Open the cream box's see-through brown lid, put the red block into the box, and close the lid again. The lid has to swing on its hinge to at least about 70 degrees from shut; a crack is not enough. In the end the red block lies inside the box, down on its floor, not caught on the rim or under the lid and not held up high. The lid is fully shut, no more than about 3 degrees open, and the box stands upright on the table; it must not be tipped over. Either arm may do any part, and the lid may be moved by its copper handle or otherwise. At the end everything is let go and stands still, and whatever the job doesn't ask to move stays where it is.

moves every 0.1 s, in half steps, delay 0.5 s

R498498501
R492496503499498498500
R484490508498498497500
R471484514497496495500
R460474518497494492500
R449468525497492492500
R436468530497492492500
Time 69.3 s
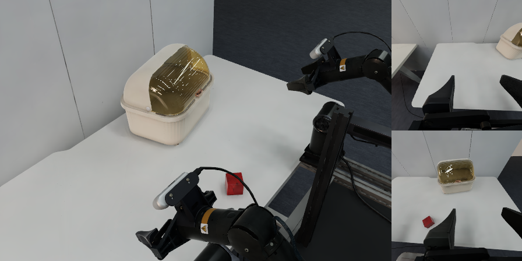C539 R575652494428549548555499583100 L482654365429551548558505581099

R425470535495492492500
R415476541495490492500
R407484547494490490500
R401494553495490489500
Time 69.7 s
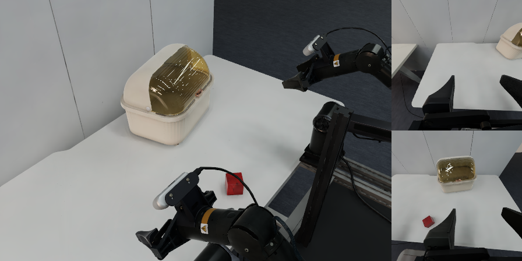C539 R571650497430555545554499584100 L482654365429551548558505581099

R394504557495492489500
R391518559494492490500
R389530560494492490500
R391542559494492490500
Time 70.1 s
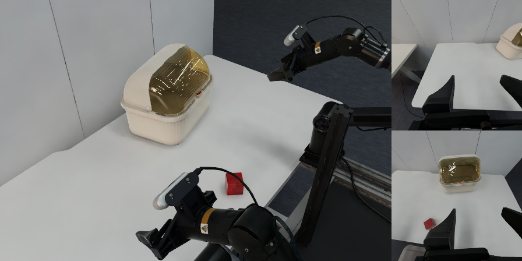C539 R560648501432561540549499587100 L482654365429551548558505581099

R394552557494494490500
R399562554494494490500
R409568550495496492500
R416570543496496493500
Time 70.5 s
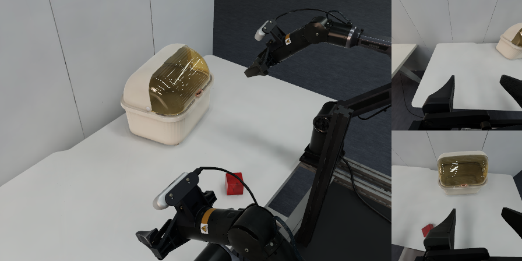C539 R543651510436569533546499589100 L482654365429551548558505581099

R426570539496496493500
R436564533497496495500
R448554526498496497500
R461542520499498498500
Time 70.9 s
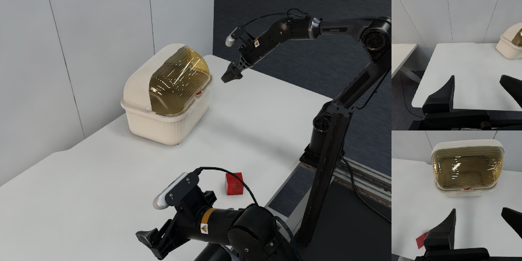C539 R525664520443577526543501590100 L482654365429551548558505581099

R472524515
R480508510
R485498507
R489494505
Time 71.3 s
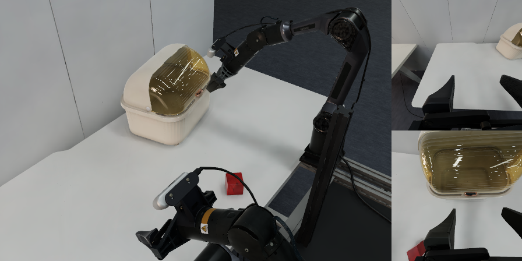C539 R515677525446581523541502591100 L482654365429551548558505581099

R490496504
R490496504
R492496503
R494498501
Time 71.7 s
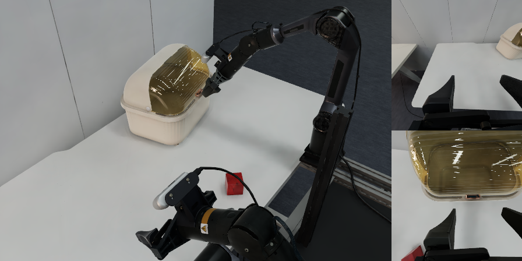C539 R513681527447582522541502591100 L482654365429551548558505581099

hold
hold
hold
hold
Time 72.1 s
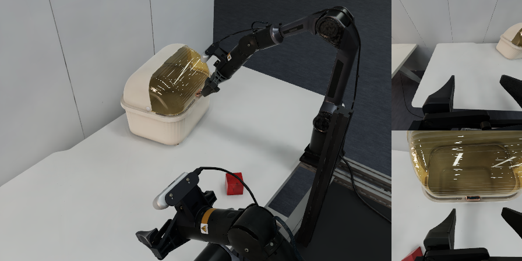C539 R512680527446581522541502591100 L482654365429551548558505581099

R487512506500500500460
R475522509502500499460
R478520507502500499474
R479520508501500502493
R480520510
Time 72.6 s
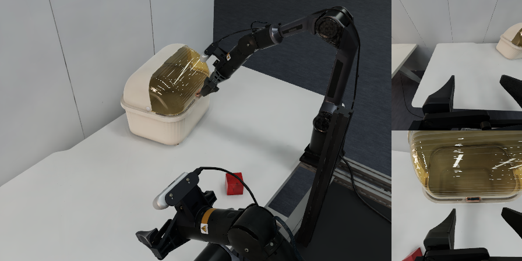C539 R512680527446581522541502591100 L482654365429551548558505581099

R480520510
R484518508
R490510504
R492508503
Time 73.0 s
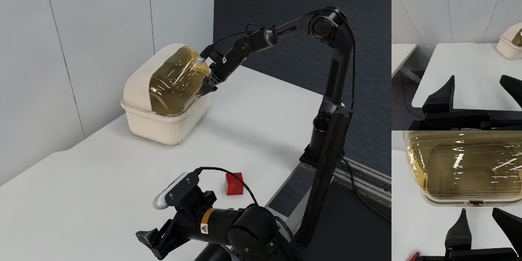C539 R508683528446581522540502592059 L482654365429551548558505581099

R490508504
R492512505
R492514505
R492512505
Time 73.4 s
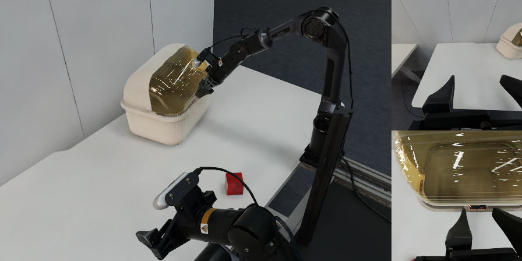C539 R506687529446581522540501592059 L482654365429551548558505581099

R493506504
R493498504
R493494504
R493494504
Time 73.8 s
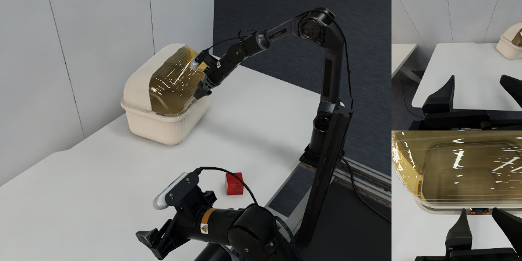C539 R504689530446581522540502592059 L482654365429551548558505581099

R493494504
R493494504
R493494504
R493494504
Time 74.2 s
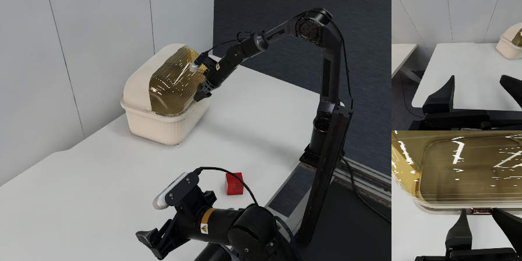C539 R504690530447582522540502592059 L482654365429551548558505581099

R493494504
R495494503
R495494503
R498496504
R498496504
R499496503
R499496503
R499496503
R499496503
R499496503
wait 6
R500500500502500499478
R500500500502500499478
R501500497500500500489
R501502497500500500495
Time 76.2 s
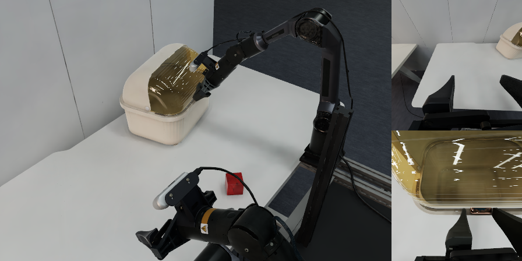C539 R503690530446581522540502592059 L482654365429551548558505581099

R501502497500500500495
R501502497500500500495
R501484497500500500505
R498466497
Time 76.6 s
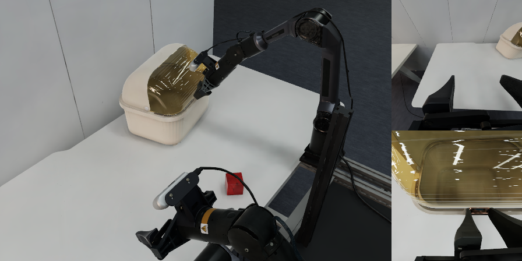C539 R503690531446581523540501592043 L482654365429551548558505581099

R494446499
R491428501
R482422504
R475420506
R469424510
R465428512
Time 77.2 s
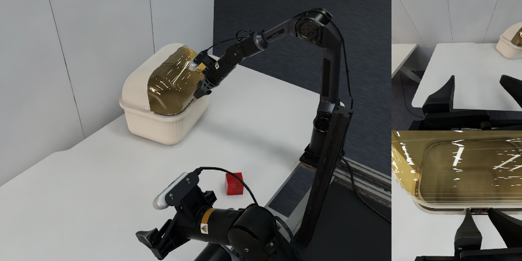C539 R503688531447582523540501591043 L482654365429551548558505581099

R462438514
R464454513
R464464513496500493500
R459466514496500493500
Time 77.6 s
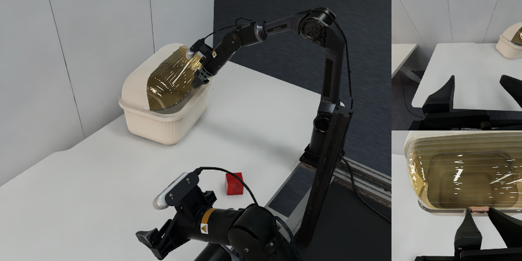C539 R500676532447581523541501591043 L482654365429551548558505581099

R459474514497500495500
R464482511
R472488508
R482494502
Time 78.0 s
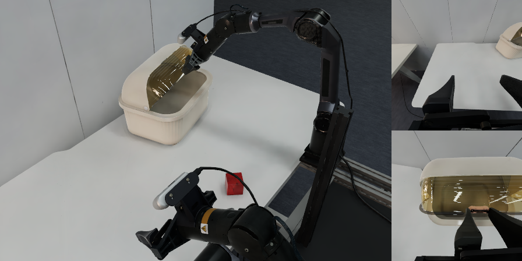C539 R491666536445580524540500591042 L482654365429551548558505581099

R487496501
R488498500
R486498500
R488500500
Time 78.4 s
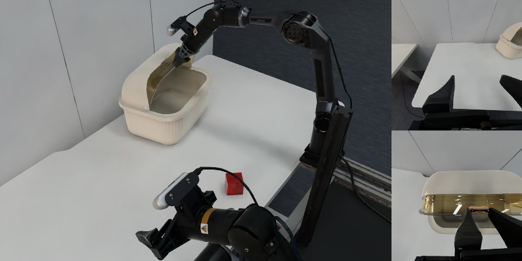C539 R485663540446580524541500591042 L482654365429551548558505581099

R487500499
R488500500
R493500497
R499502494
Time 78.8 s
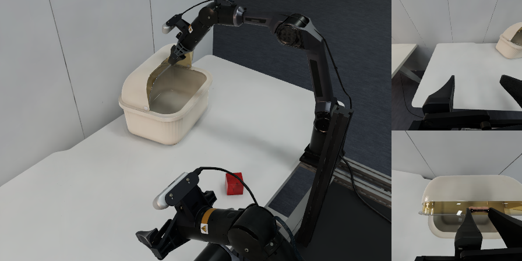C539 R481662542446580524541500591042 L482654365429551548558505581099

R499502494
R499502494
R499502494
R499502494
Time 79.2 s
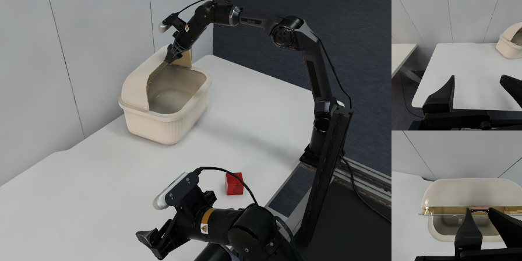C539 R479661543446581524541500591042 L482654365429551548558505581099

R499502494
R499502494
R500502496
R500502496
R500502496
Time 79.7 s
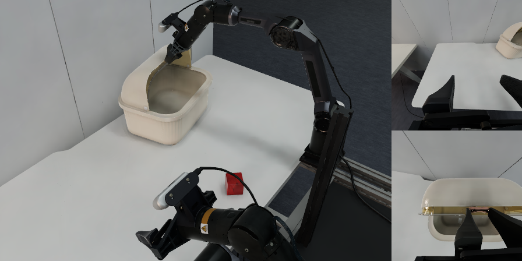C539 R479661542447581524541500591042 L482654365429551548558505581099

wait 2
R509488487497500499540
R519476478497498499540
R524484455495496496528
R531502436492496491508
R528522440492496486500
R527540438489496483500
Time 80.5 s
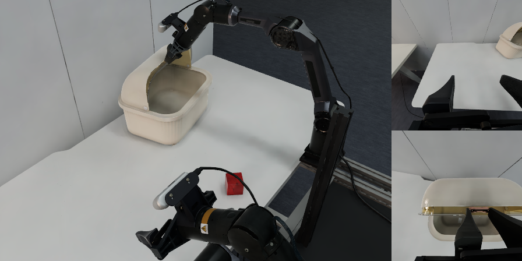C539 R478661542446581524540500591055 L482654365429551548558505581099

R528548435491494482500
R529554430490494480500
R527544452494496483500
R528542454495496484500
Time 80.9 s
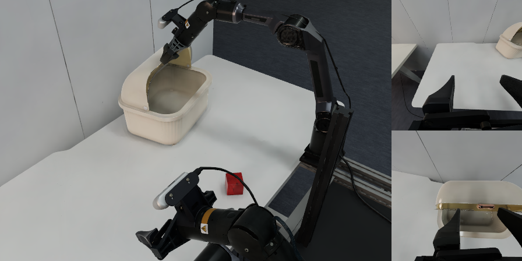C539 R478655532443580520537503593082 L482654365429551548558505581099

R532544449495496484500
R535550436494494483500
R529540456496496486500
R533540458496496486500
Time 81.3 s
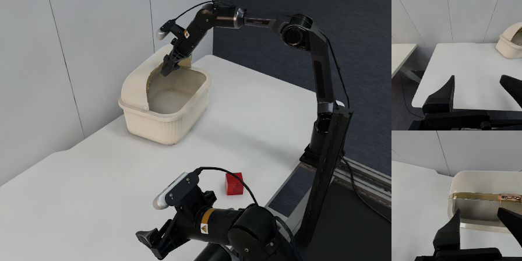C539 R478660519446583514532505595082 L482654365429551548558505581099

R537542453496496486500
R542548438497494483500
R536540459498496485500
R538538459498496485500
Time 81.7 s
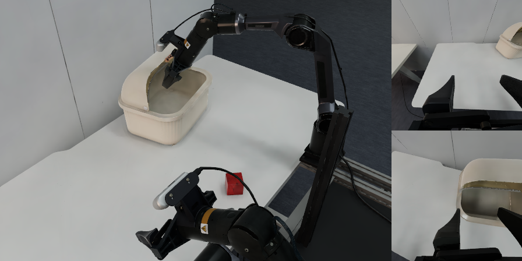C539 R480664510449586510529506596082 L482654365429551548558505581099

R545542455498494485500
R551548442497492483500
R542540462499496487500
R546538464500496486500
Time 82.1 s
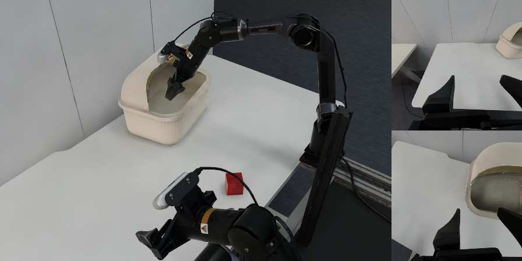C539 R483668499452588506525507597082 L482654365429551548558505581099

R553540460500496486500
R560546448501492483500
R548540468500496486500
R552540470502494485500
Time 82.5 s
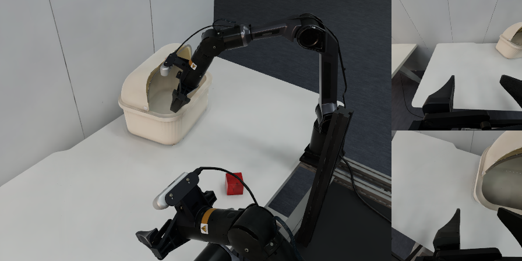C539 R487673488456590501519508598082 L482654365429551548558505581099

R560542467501494483500
R570546457501492483500
R556538472502496485500
R560538475502496485500
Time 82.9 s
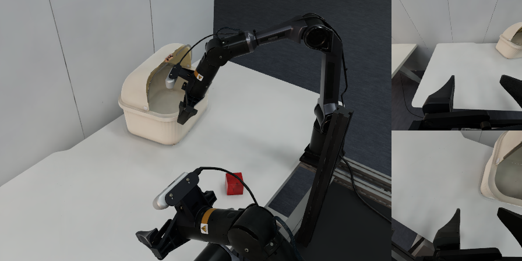C539 R492677478460592499515508599082 L482654365429551548558505581099

R566540473504494483500
R577546464503492482500
R563538480505494485500
R565538483505494485500
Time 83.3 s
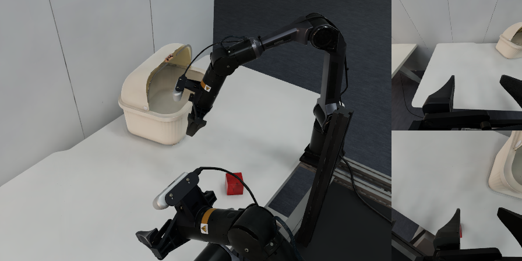C539 R499681470464593496510508599082 L482654365429551548558505581099

R574540482505492485500
R584546476506490482500
R566538489505494485500
R568536493507494484500
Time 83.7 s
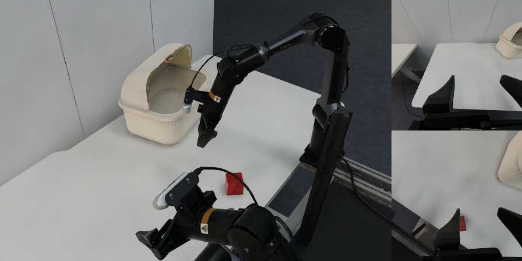C539 R506684463468595495506507600082 L482654365429551548558505581099

R570536494508494486500
R574538494508494486500
R570536499508496486500
R552528508506498487500
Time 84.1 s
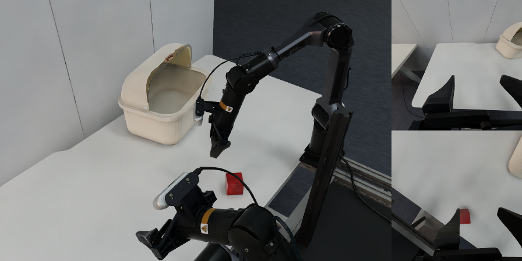C539 R515689456473596494500506600082 L482654365429551548558505581099

R545524512505498490500
R543524513505498490500
R545524512507498489500
R542522514507498489500
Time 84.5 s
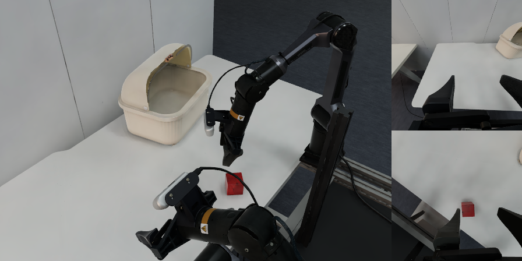C539 R522692452476597494496505600082 L482654365429551548558505581099

R541522517507498489500
R539522518507500489500
R539522518508500490500
R537520517506500491500
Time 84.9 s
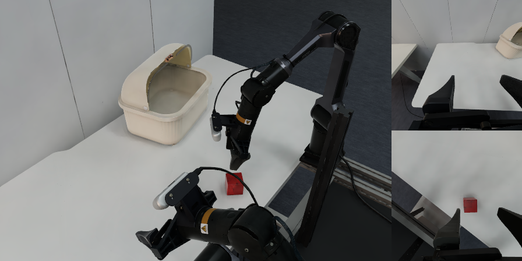C539 R527694450478597494494505600082 L482654365429551548558505581099

R532518520506500491500
R525516522506500491500
R524514523506502491500
R523514521506502491500
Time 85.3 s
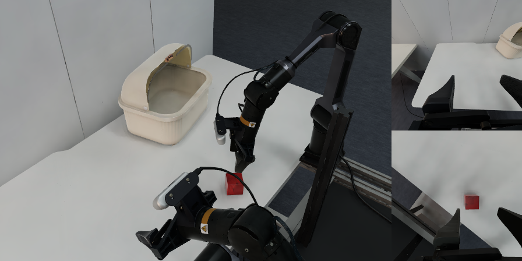C539 R530695449480598494492504600082 L482654365429551548558505581099

R523514521506502491500
R524514523506502491500
R520512521505502492500
R514508515503502493500
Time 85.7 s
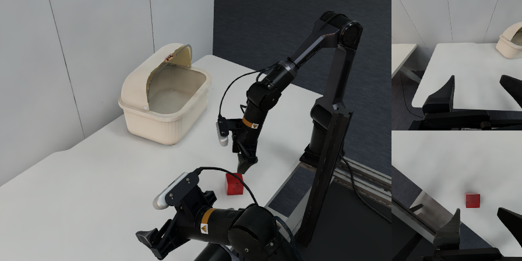C539 R531695449480598494491504600082 L482654365429551548558505581099

R508504509
R503502505
hold
hold
hold
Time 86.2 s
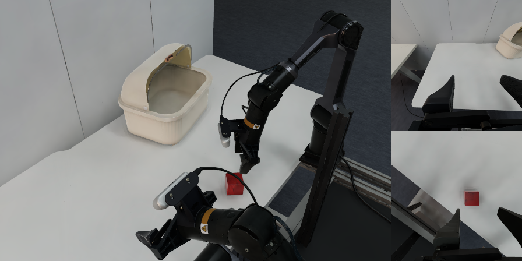C539 R533696450482598496492503600082 L482654365429551548558505581099

hold
R496522498
R492542495500498500500
R483566492
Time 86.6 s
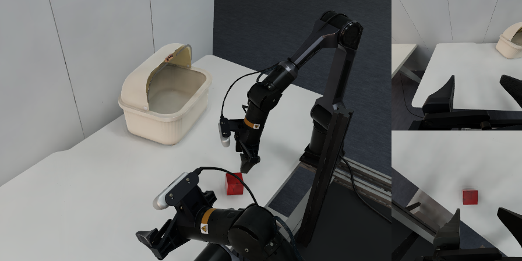C539 R534697452483598497492502600082 L482654365429551548558505581099

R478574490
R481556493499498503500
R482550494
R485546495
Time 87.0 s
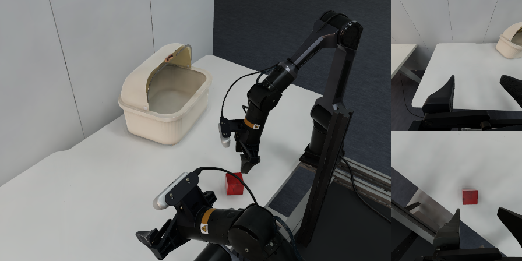C539 R534698452484599497492502600082 L482654365429551548558505581099

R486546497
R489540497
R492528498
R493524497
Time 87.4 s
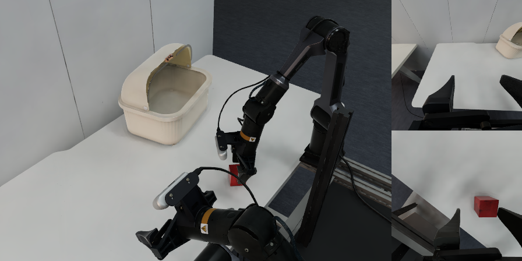C539 R532709451484599497490502599082 L482654365429551548558505581099

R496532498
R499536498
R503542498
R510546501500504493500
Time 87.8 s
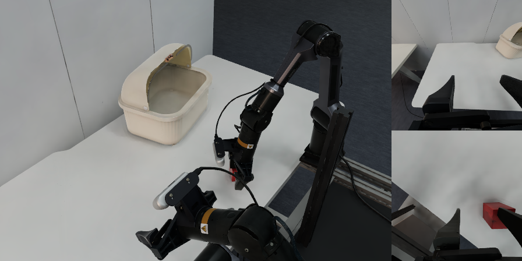C539 R530713451483598496490502599082 L482654365429551548558505581099

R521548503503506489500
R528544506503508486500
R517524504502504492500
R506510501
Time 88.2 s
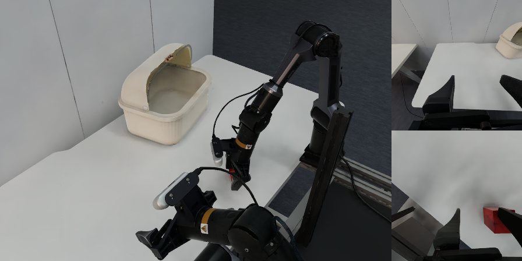C539 R526714450478597495487502599082 L482654365429551548558505581099

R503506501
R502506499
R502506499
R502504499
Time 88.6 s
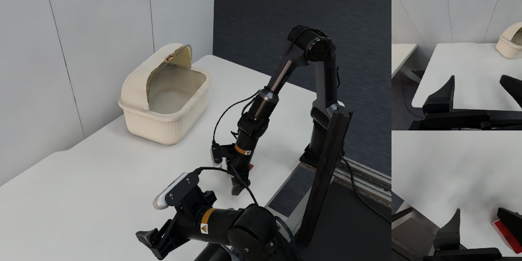C539 R529720450483598496490502599082 L482654365429551548558505581099

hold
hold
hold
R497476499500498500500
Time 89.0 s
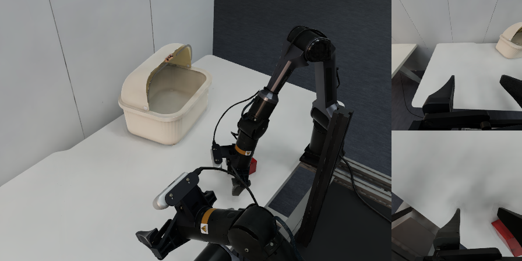C539 R529720451483598496490502599082 L482654365429551548558505581099

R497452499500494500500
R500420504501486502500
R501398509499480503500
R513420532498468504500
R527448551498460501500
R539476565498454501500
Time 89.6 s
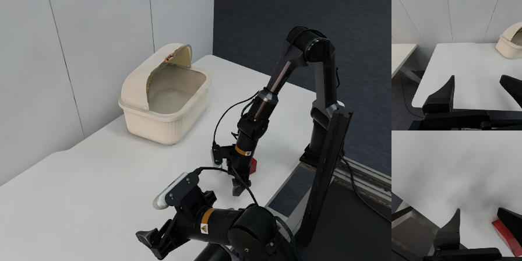C539 R530719451484599497489502599082 L482654365429551548558505581099

R546490570500452500500
R532494548500466500500
R530498545499466503500
R533502553499462503500
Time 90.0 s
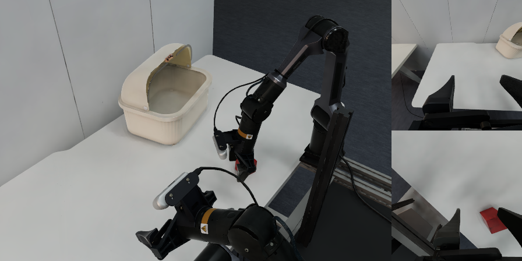C539 R531707454484599495478502597082 L482654365429551548558505581099

R524526542499466503500
R508542521499476506500
R495546508499488506500
R493542504499492506500
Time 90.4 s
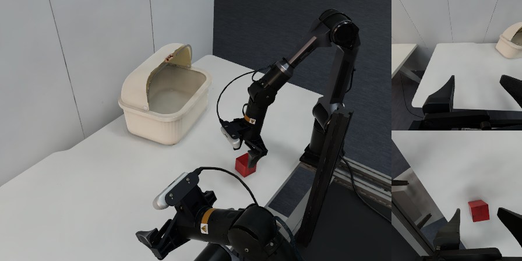C539 R538705465487599491457503590082 L482654365429551548558505581099

R492526503500496504500
R494522501
R494522499
R494522499
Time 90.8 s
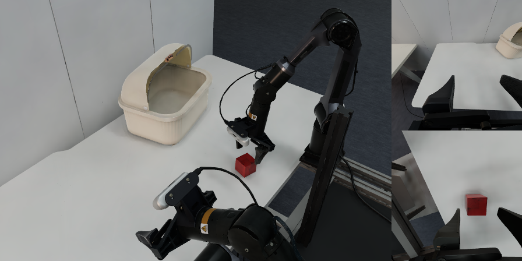C539 R542711470489599488442504582082 L482654365429551548558505581099

R494520499
R496518498
R497518499
R497518499
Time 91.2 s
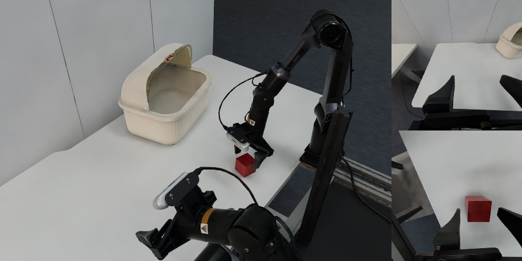C539 R541715471488599487441503581082 L482654365429551548558505581099

R497512499
R497506499
hold
hold
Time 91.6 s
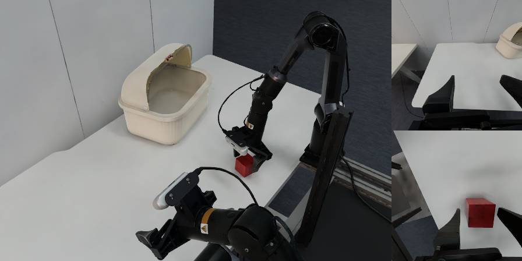C539 R541719471488599487442503581082 L482654365429551548558505581099

hold
R500500500500498500460
R500500500500498500460
R500500500500500500460
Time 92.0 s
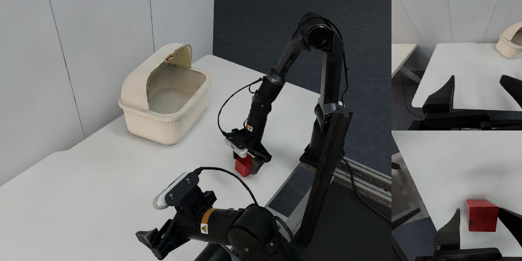C539 R541720471488598487442503581082 L482654365429551548558505581099

R500500500500500500460
R500500500500500500460
R500500500500500500460
R497474499
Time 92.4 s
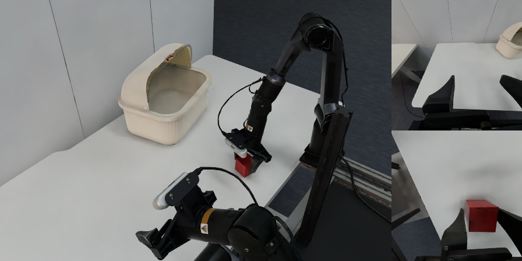C539 R540720471488598487441503581058 L482654365429551548558505581099

R497450499
R482418509499510506490
R463396521499518510490
R444408535499528517490
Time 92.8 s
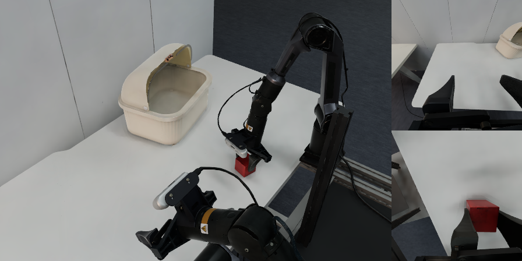C539 R540720471488598487441503581049 L482654365429551548558505581099

R437428546498534520490
R448454537499526517490
R447458543498528520490
R441456549499532522490
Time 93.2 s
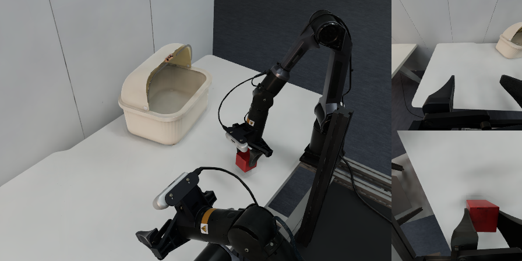C539 R540713471487598487443503582049 L482654365429551548558505581099

R448460542498528520490
R443456548499530524490
R439452557500532526490
R445454548500526523490
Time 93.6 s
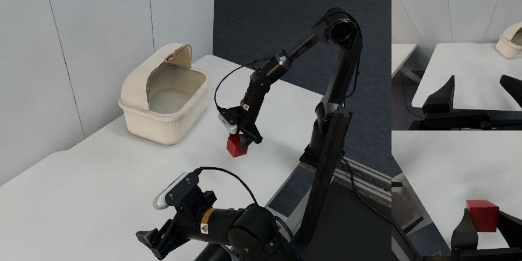C539 R532703477477597489457500590049 L482654365429551548558505581099

R446450553501528525490
R446446560500532526490
R452450556500528523490
R451446561500530526490
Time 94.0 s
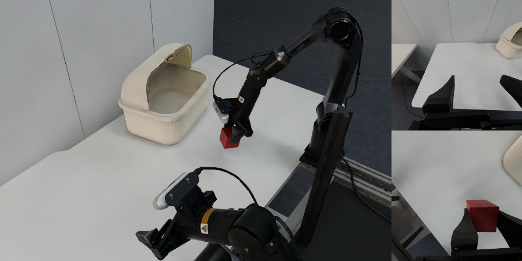C539 R526699485468594493473498596049 L482654365429551548558505581099

R453442567501532528490
R458444562501528525490
R459440566501528525490
R460436572503530527490
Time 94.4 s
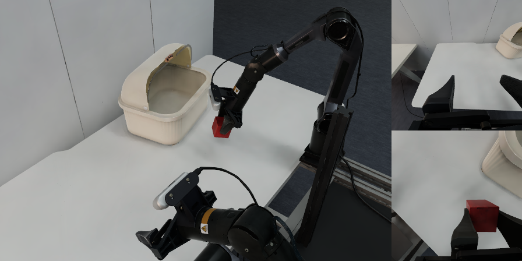C539 R520695492460592498486497599049 L482654365429551548558505581099

R464440567503528527490
R466432578504532528490
R466424589503536531490
R462424594503536531490
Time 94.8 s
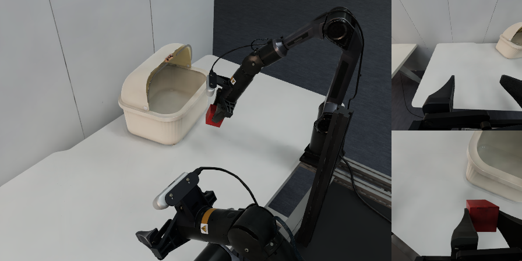C539 R515690502451587505504497600049 L482654365429551548558505581099

R461432585505530527490
R464446570505524523490
R470456557504518518490
R469468545504512514490
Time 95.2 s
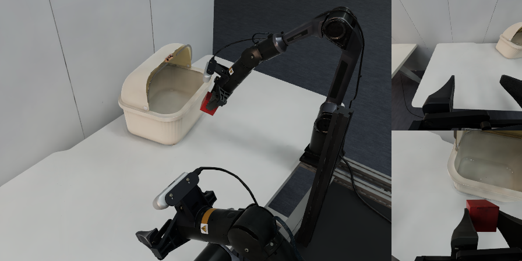C539 R511684513443581514521498598049 L482654365429551548558505581099

R467474535505508511490
R466478528504504510490
R471478525505504508490
R473476524507502507490
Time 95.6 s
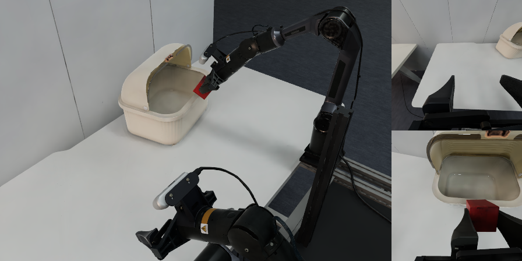C539 R507677524438575523535500594049 L482654365429551548558505581099

R473476521505502508490
R473476521505502508490
R473476521505502508490
R478474518505502508490
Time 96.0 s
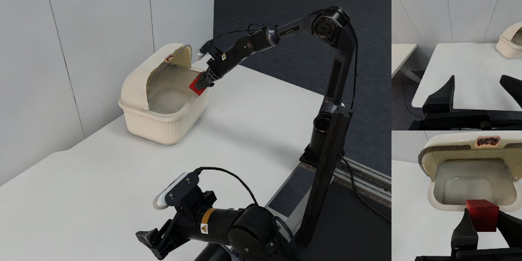C539 R504677528437574525538502592049 L482654365429551548558505581099

R483474515504502507490
R487474513504502507490
R489474512504502507490
R490476511504502507490
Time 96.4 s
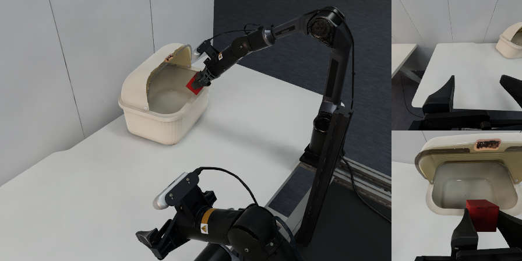C539 R501678530437573525539501592049 L482654365429551548558505581099

R490478511504500507490
R491480508503500505490
R494484506
R497490502
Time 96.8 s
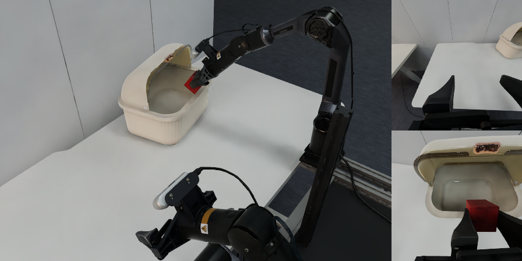C539 R500677530437573526539502592049 L482654365429551548558505581099

R498496501
hold
hold
R483514511502502499490
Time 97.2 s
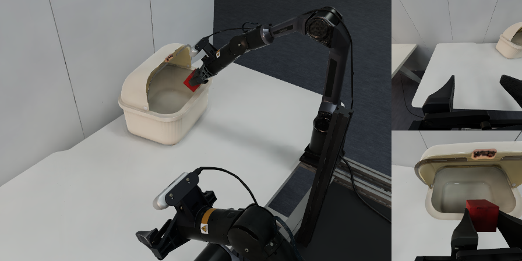C539 R499676531436572527540501592049 L482654365429551548558505581099

R467530518501502497490
R453548527497504495490
R449562527496504493490
R463548516497502495490
R465554512497500495490
R461562513496500493490
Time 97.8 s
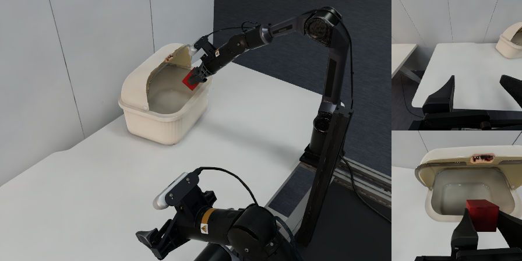C539 R497676534435571528541501591049 L482654365429551548558505581099

R468550508497500495490
R468556508497498495490
R461562510
R469548507
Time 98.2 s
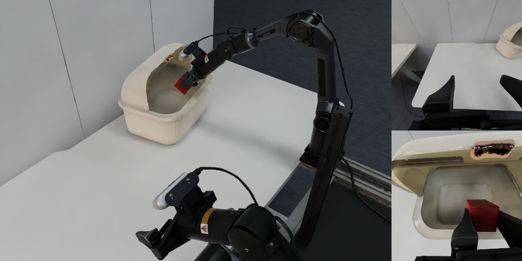C539 R491684538438573528543501590049 L482654365429551548558505581099

R466554510
R458558512499498498490
R463546509
R478548502494498487490
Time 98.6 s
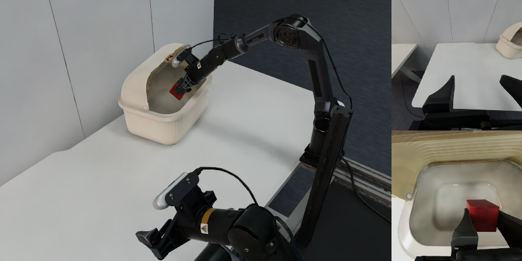C539 R485692541440575528543501590049 L482654365429551548558505581099

R485550495489498479490
R503550489483500466490
R521550480478500457490
R530546476480500456490
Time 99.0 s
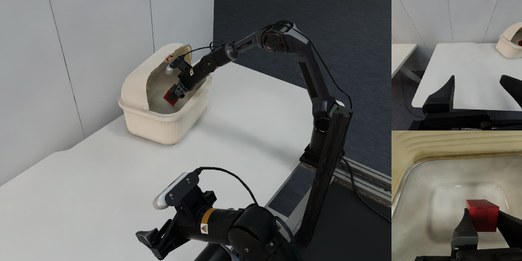C539 R479702544440576527543501590049 L482654365429551548558505581099

R528540478480500461490
R525536480484500467490
R522528482489498474490
R518526484490498480490
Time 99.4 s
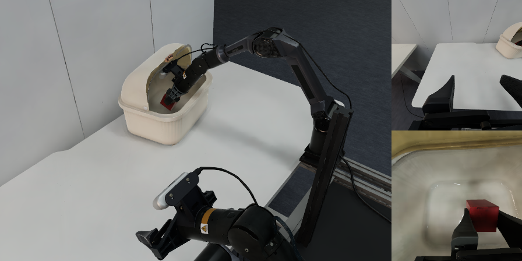C539 R477708545451584522543502590049 L482654365429551548558505581099

R517526485491498482490
R514528484491500482490
R514528484491500482490
R514524484492500484490
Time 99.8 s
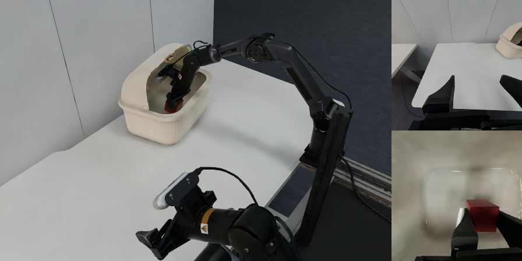C539 R480712544465593515544502590049 L482654365429551548558505581099

R512518485495498489490
R510512489497498492490
R508510490499498494490
R508510490499500494490
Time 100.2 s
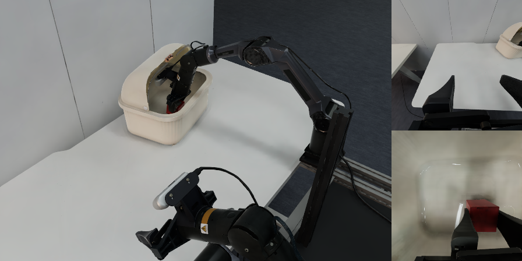C539 R481714543471595512544502590049 L482654365429551548558505581099

R508510490499500494490
R508508490499500494490
R505506492
R504504495
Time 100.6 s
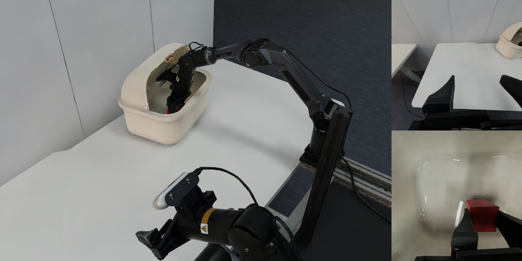C539 R482716543474596510544502590049 L482654365429551548558505581099

hold
hold
hold
R500500500500500500520
R500500500500500500520
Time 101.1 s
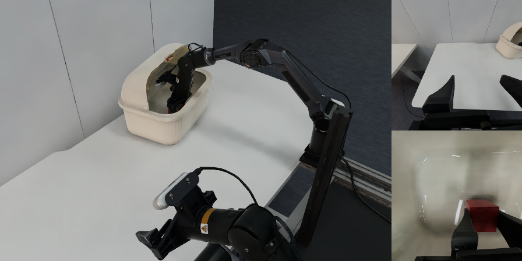C539 R482717541476597509543502590049 L482654365429551548558505581099

R500500500500500500516
hold
hold
hold
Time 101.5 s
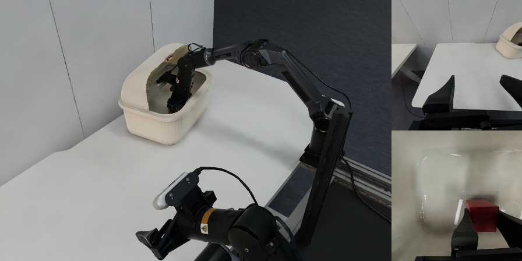C539 R483717541477597509544502590051 L482654365429551548558505581099

hold
R497490502503500508500
R493478504507500515500
R485468507511498526500
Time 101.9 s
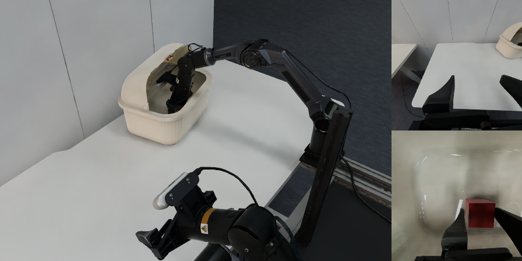C539 R483717541477597509544502590067 L482654365429551548558505581099

R477462512517498534500
R474462514520500539500
R472464515519500542500
R476460515519500542500
R481454514519500542500
R508438505515502531500
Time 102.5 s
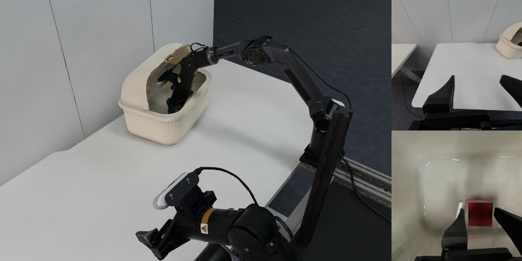C539 R481713542467593514543501590067 L482654365429551548558505581099

R531426493510502520500
R547418485507502512500
R552416484505502508500
R552418484505502508500
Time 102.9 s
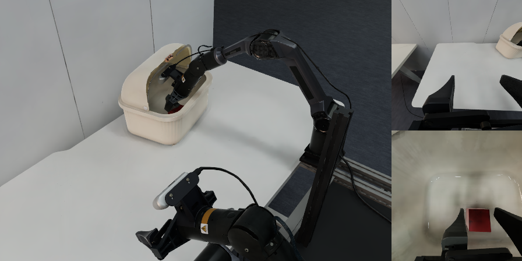C539 R477709542450584522542501591067 L482654365429551548558505581099

R550418485505500508500
R545408486503500505500
R541400486
R528392492
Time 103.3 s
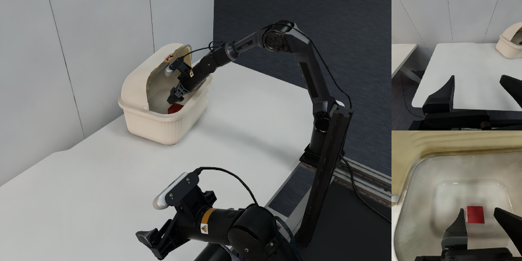C539 R483696539441576526542501591067 L482654365429551548558505581099

R515388498498502497500
R496382509497502495500
R485380517496502493500
R468412520496502493500
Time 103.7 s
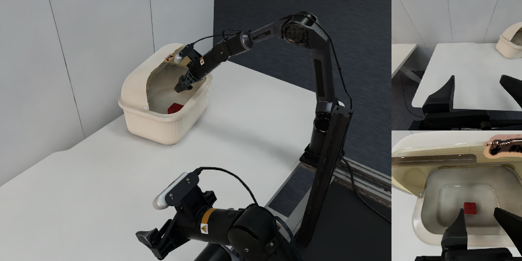C539 R489680536438574527541501591067 L482654365429551548558505581099

R459452521496500493500
R460488518495500492500
R466500517496500490500
R476500510497500495500
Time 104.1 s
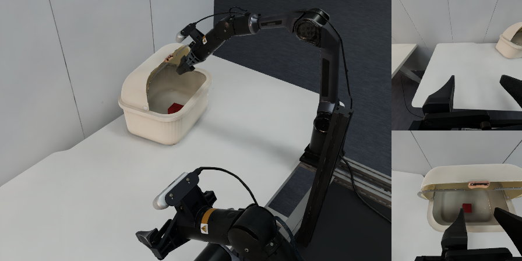C539 R490664537440575527542501591067 L482654365429551548558505581099

R480502510
R480504510
R480506510
R482506509
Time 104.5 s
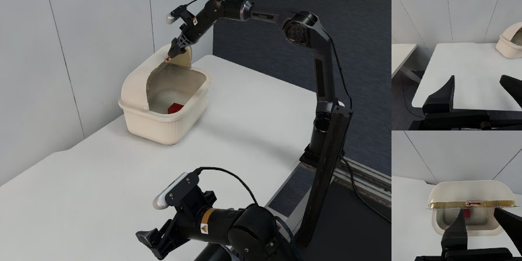C539 R483653541442577526542501591067 L482654365429551548558505581099

R481504507
R481504507
R483504506
R488504503
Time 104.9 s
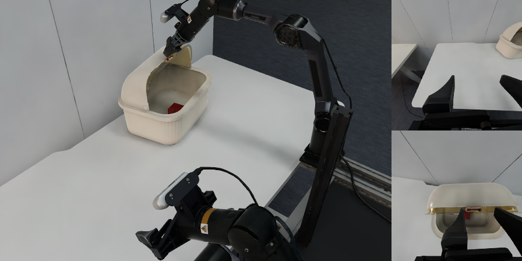C539 R479654543443578526543501590067 L482654365429551548558505581099

R494504501
R496502500
hold
hold
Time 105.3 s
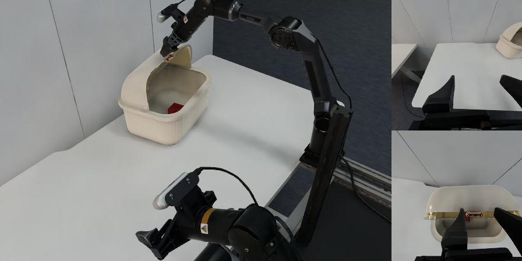C539 R477654544443578526543501590067 L482654365429551548558505581099

hold
hold
hold
hold
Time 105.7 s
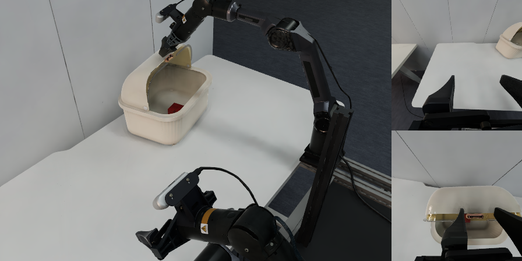C539 R476654545443578526543501590067 L482654365429551548558505581099

hold
R492510503500500500460
R484520505500500500460
R478528507499500498460
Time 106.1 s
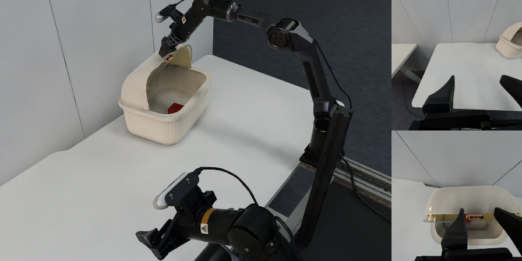C539 R476655545443578526543501590067 L482654365429551548558505581099

R474530507500500500473
R480530506500500500486
R488530503
R510522496
R529520486498500497500
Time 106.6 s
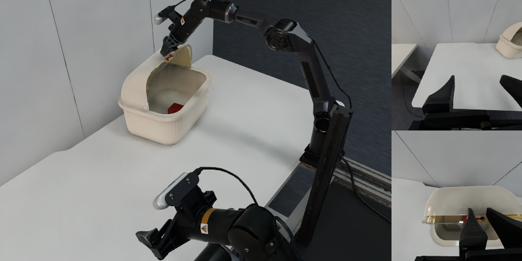C539 R474657545444579525542501591027 L482654365429551548558505581099

R552526474495500492500
R570530468494500487500
R576538467493500485500
R579548465491500482500
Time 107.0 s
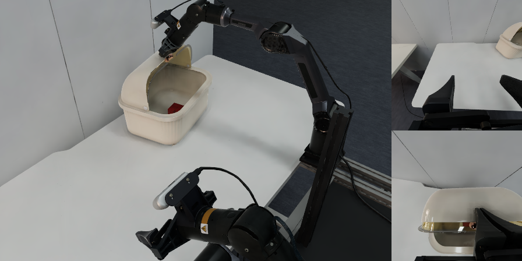C539 R471660546442578526542502591003 L482654365429551548558505581099

R579556467491500482500
R577562468491500482500
R572570472492500484500
R567574472492500484500
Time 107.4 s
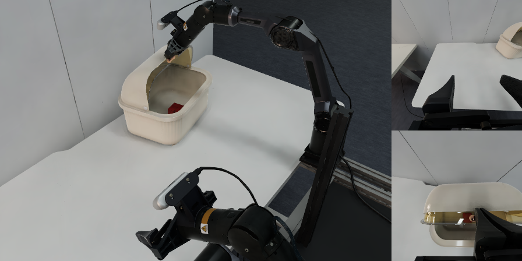C539 R478660542443578525542502591003 L482654365429551548558505581099

R559574477493500485500
R550572483496500486500
R538560488495500489500
R531562493495500489500
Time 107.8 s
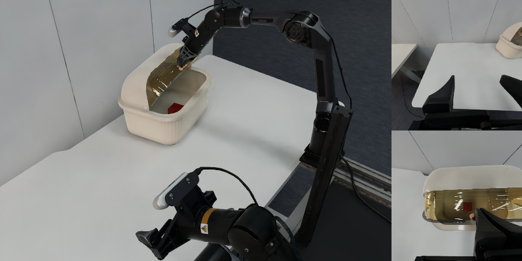C539 R488665537448582522542502591003 L482654365429551548558505581099

R523560495496500490500
R518556498499500494500
R513552501
R508538505
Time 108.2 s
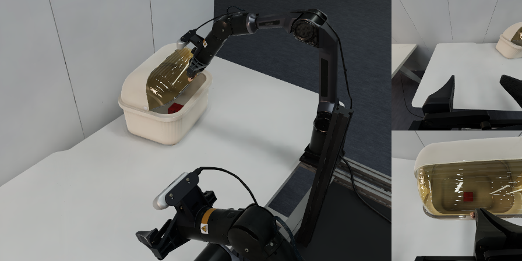C539 R497674532453586520543503590003 L482654365429551548558505581099

R504532507501500497500
R501526506
R500526507
R501526509
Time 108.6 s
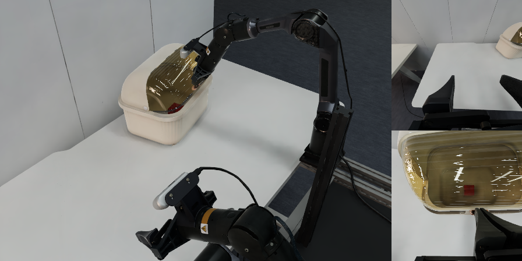C539 R500680531457588518543503590003 L482654365429551548558505581099

R501524509503500501500
R498524508
R498518508
R499514510
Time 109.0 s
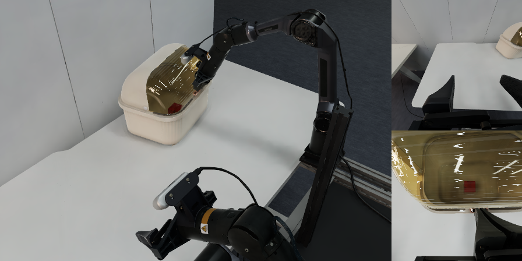C539 R502685530459590516543503590003 L482654365429551548558505581099

R499510510
R498510508
R498510508
R498510508
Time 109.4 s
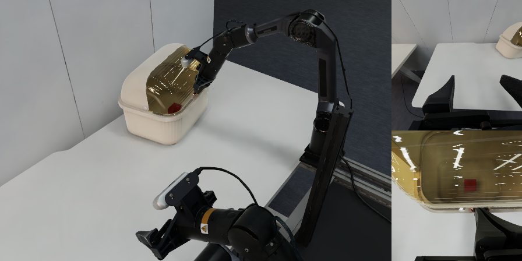C539 R502687530460590516543503590003 L482654365429551548558505581099

R498510508
R500510507
R501508506
R503508505
R504508502
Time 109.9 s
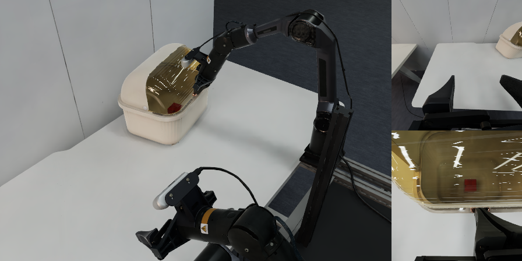C539 R502687530459590517543503590003 L482654365429551548558505581099

R504508502
R504508502
R504508502
R504508502
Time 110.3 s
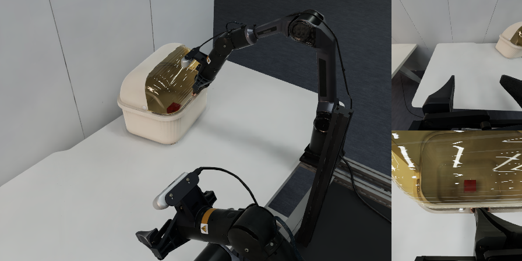C539 R501687530458589518543502590003 L482654365429551548558505581099

R504508502
R504508502
R504508502
R515492498498500497540
R527474490498500497540
R545454481498500497540
R559432470498498497540
R565418464498498497540
R568418462498498497532
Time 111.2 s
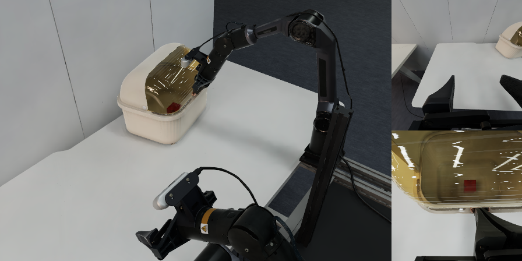C539 R501687531458589518543502590017 L482654365429551548558505581099

R564428462498500497516
R559440466498500497505
R541460475
R526478481495500496500
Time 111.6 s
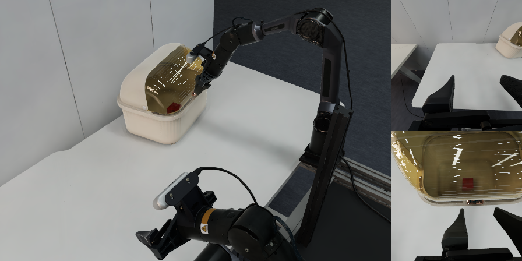C539 R507681529458589518543502590074 L482654365429551548558505581099

R519490486495500496500
R516490488
R514490489
R514490489
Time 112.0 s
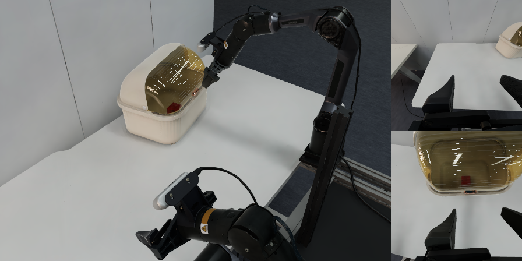C539 R515670525457588519543501590098 L482654365429551548558505581099

R511492491
R506494494
R502496496
hold
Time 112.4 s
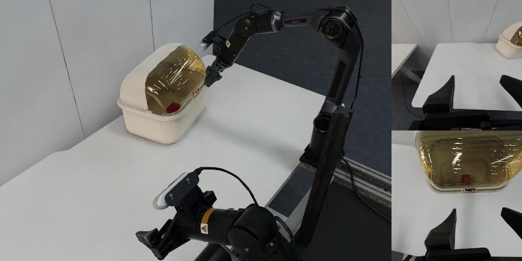C539 R516670525458589519543501590098 L482654365429551548558505581099

hold
hold
hold
hold
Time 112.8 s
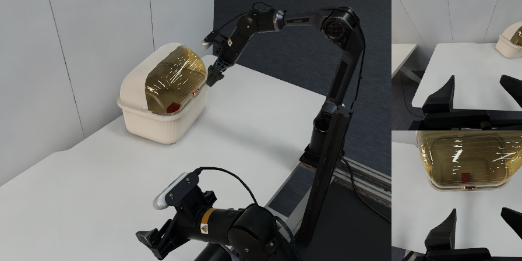C539 R517669524459590518543502590098 L482654365429551548558505581099

hold
hold
hold
hold
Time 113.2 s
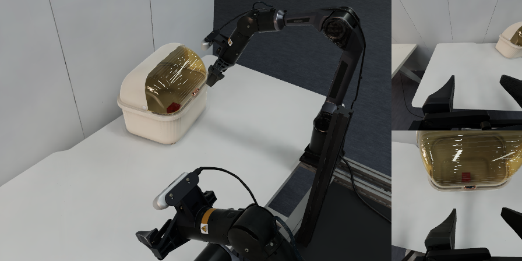C539 R517668523459590517543502590098 L482654365429551548558505581099

hold
hold
hold
hold
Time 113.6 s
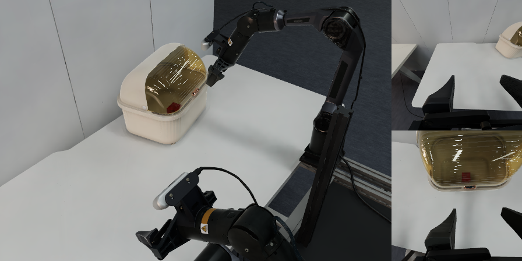C539 R517668523459590517543502590098 L482654365429551548558505581099

hold
hold
hold
hold
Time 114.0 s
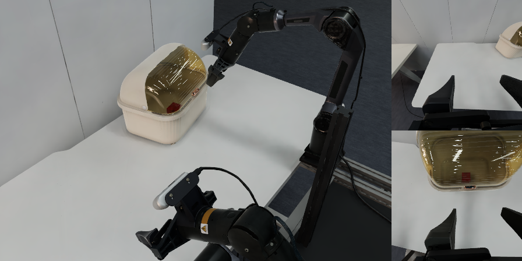C539 R517668523459590517543502590098 L482654365429551548558505581099

done
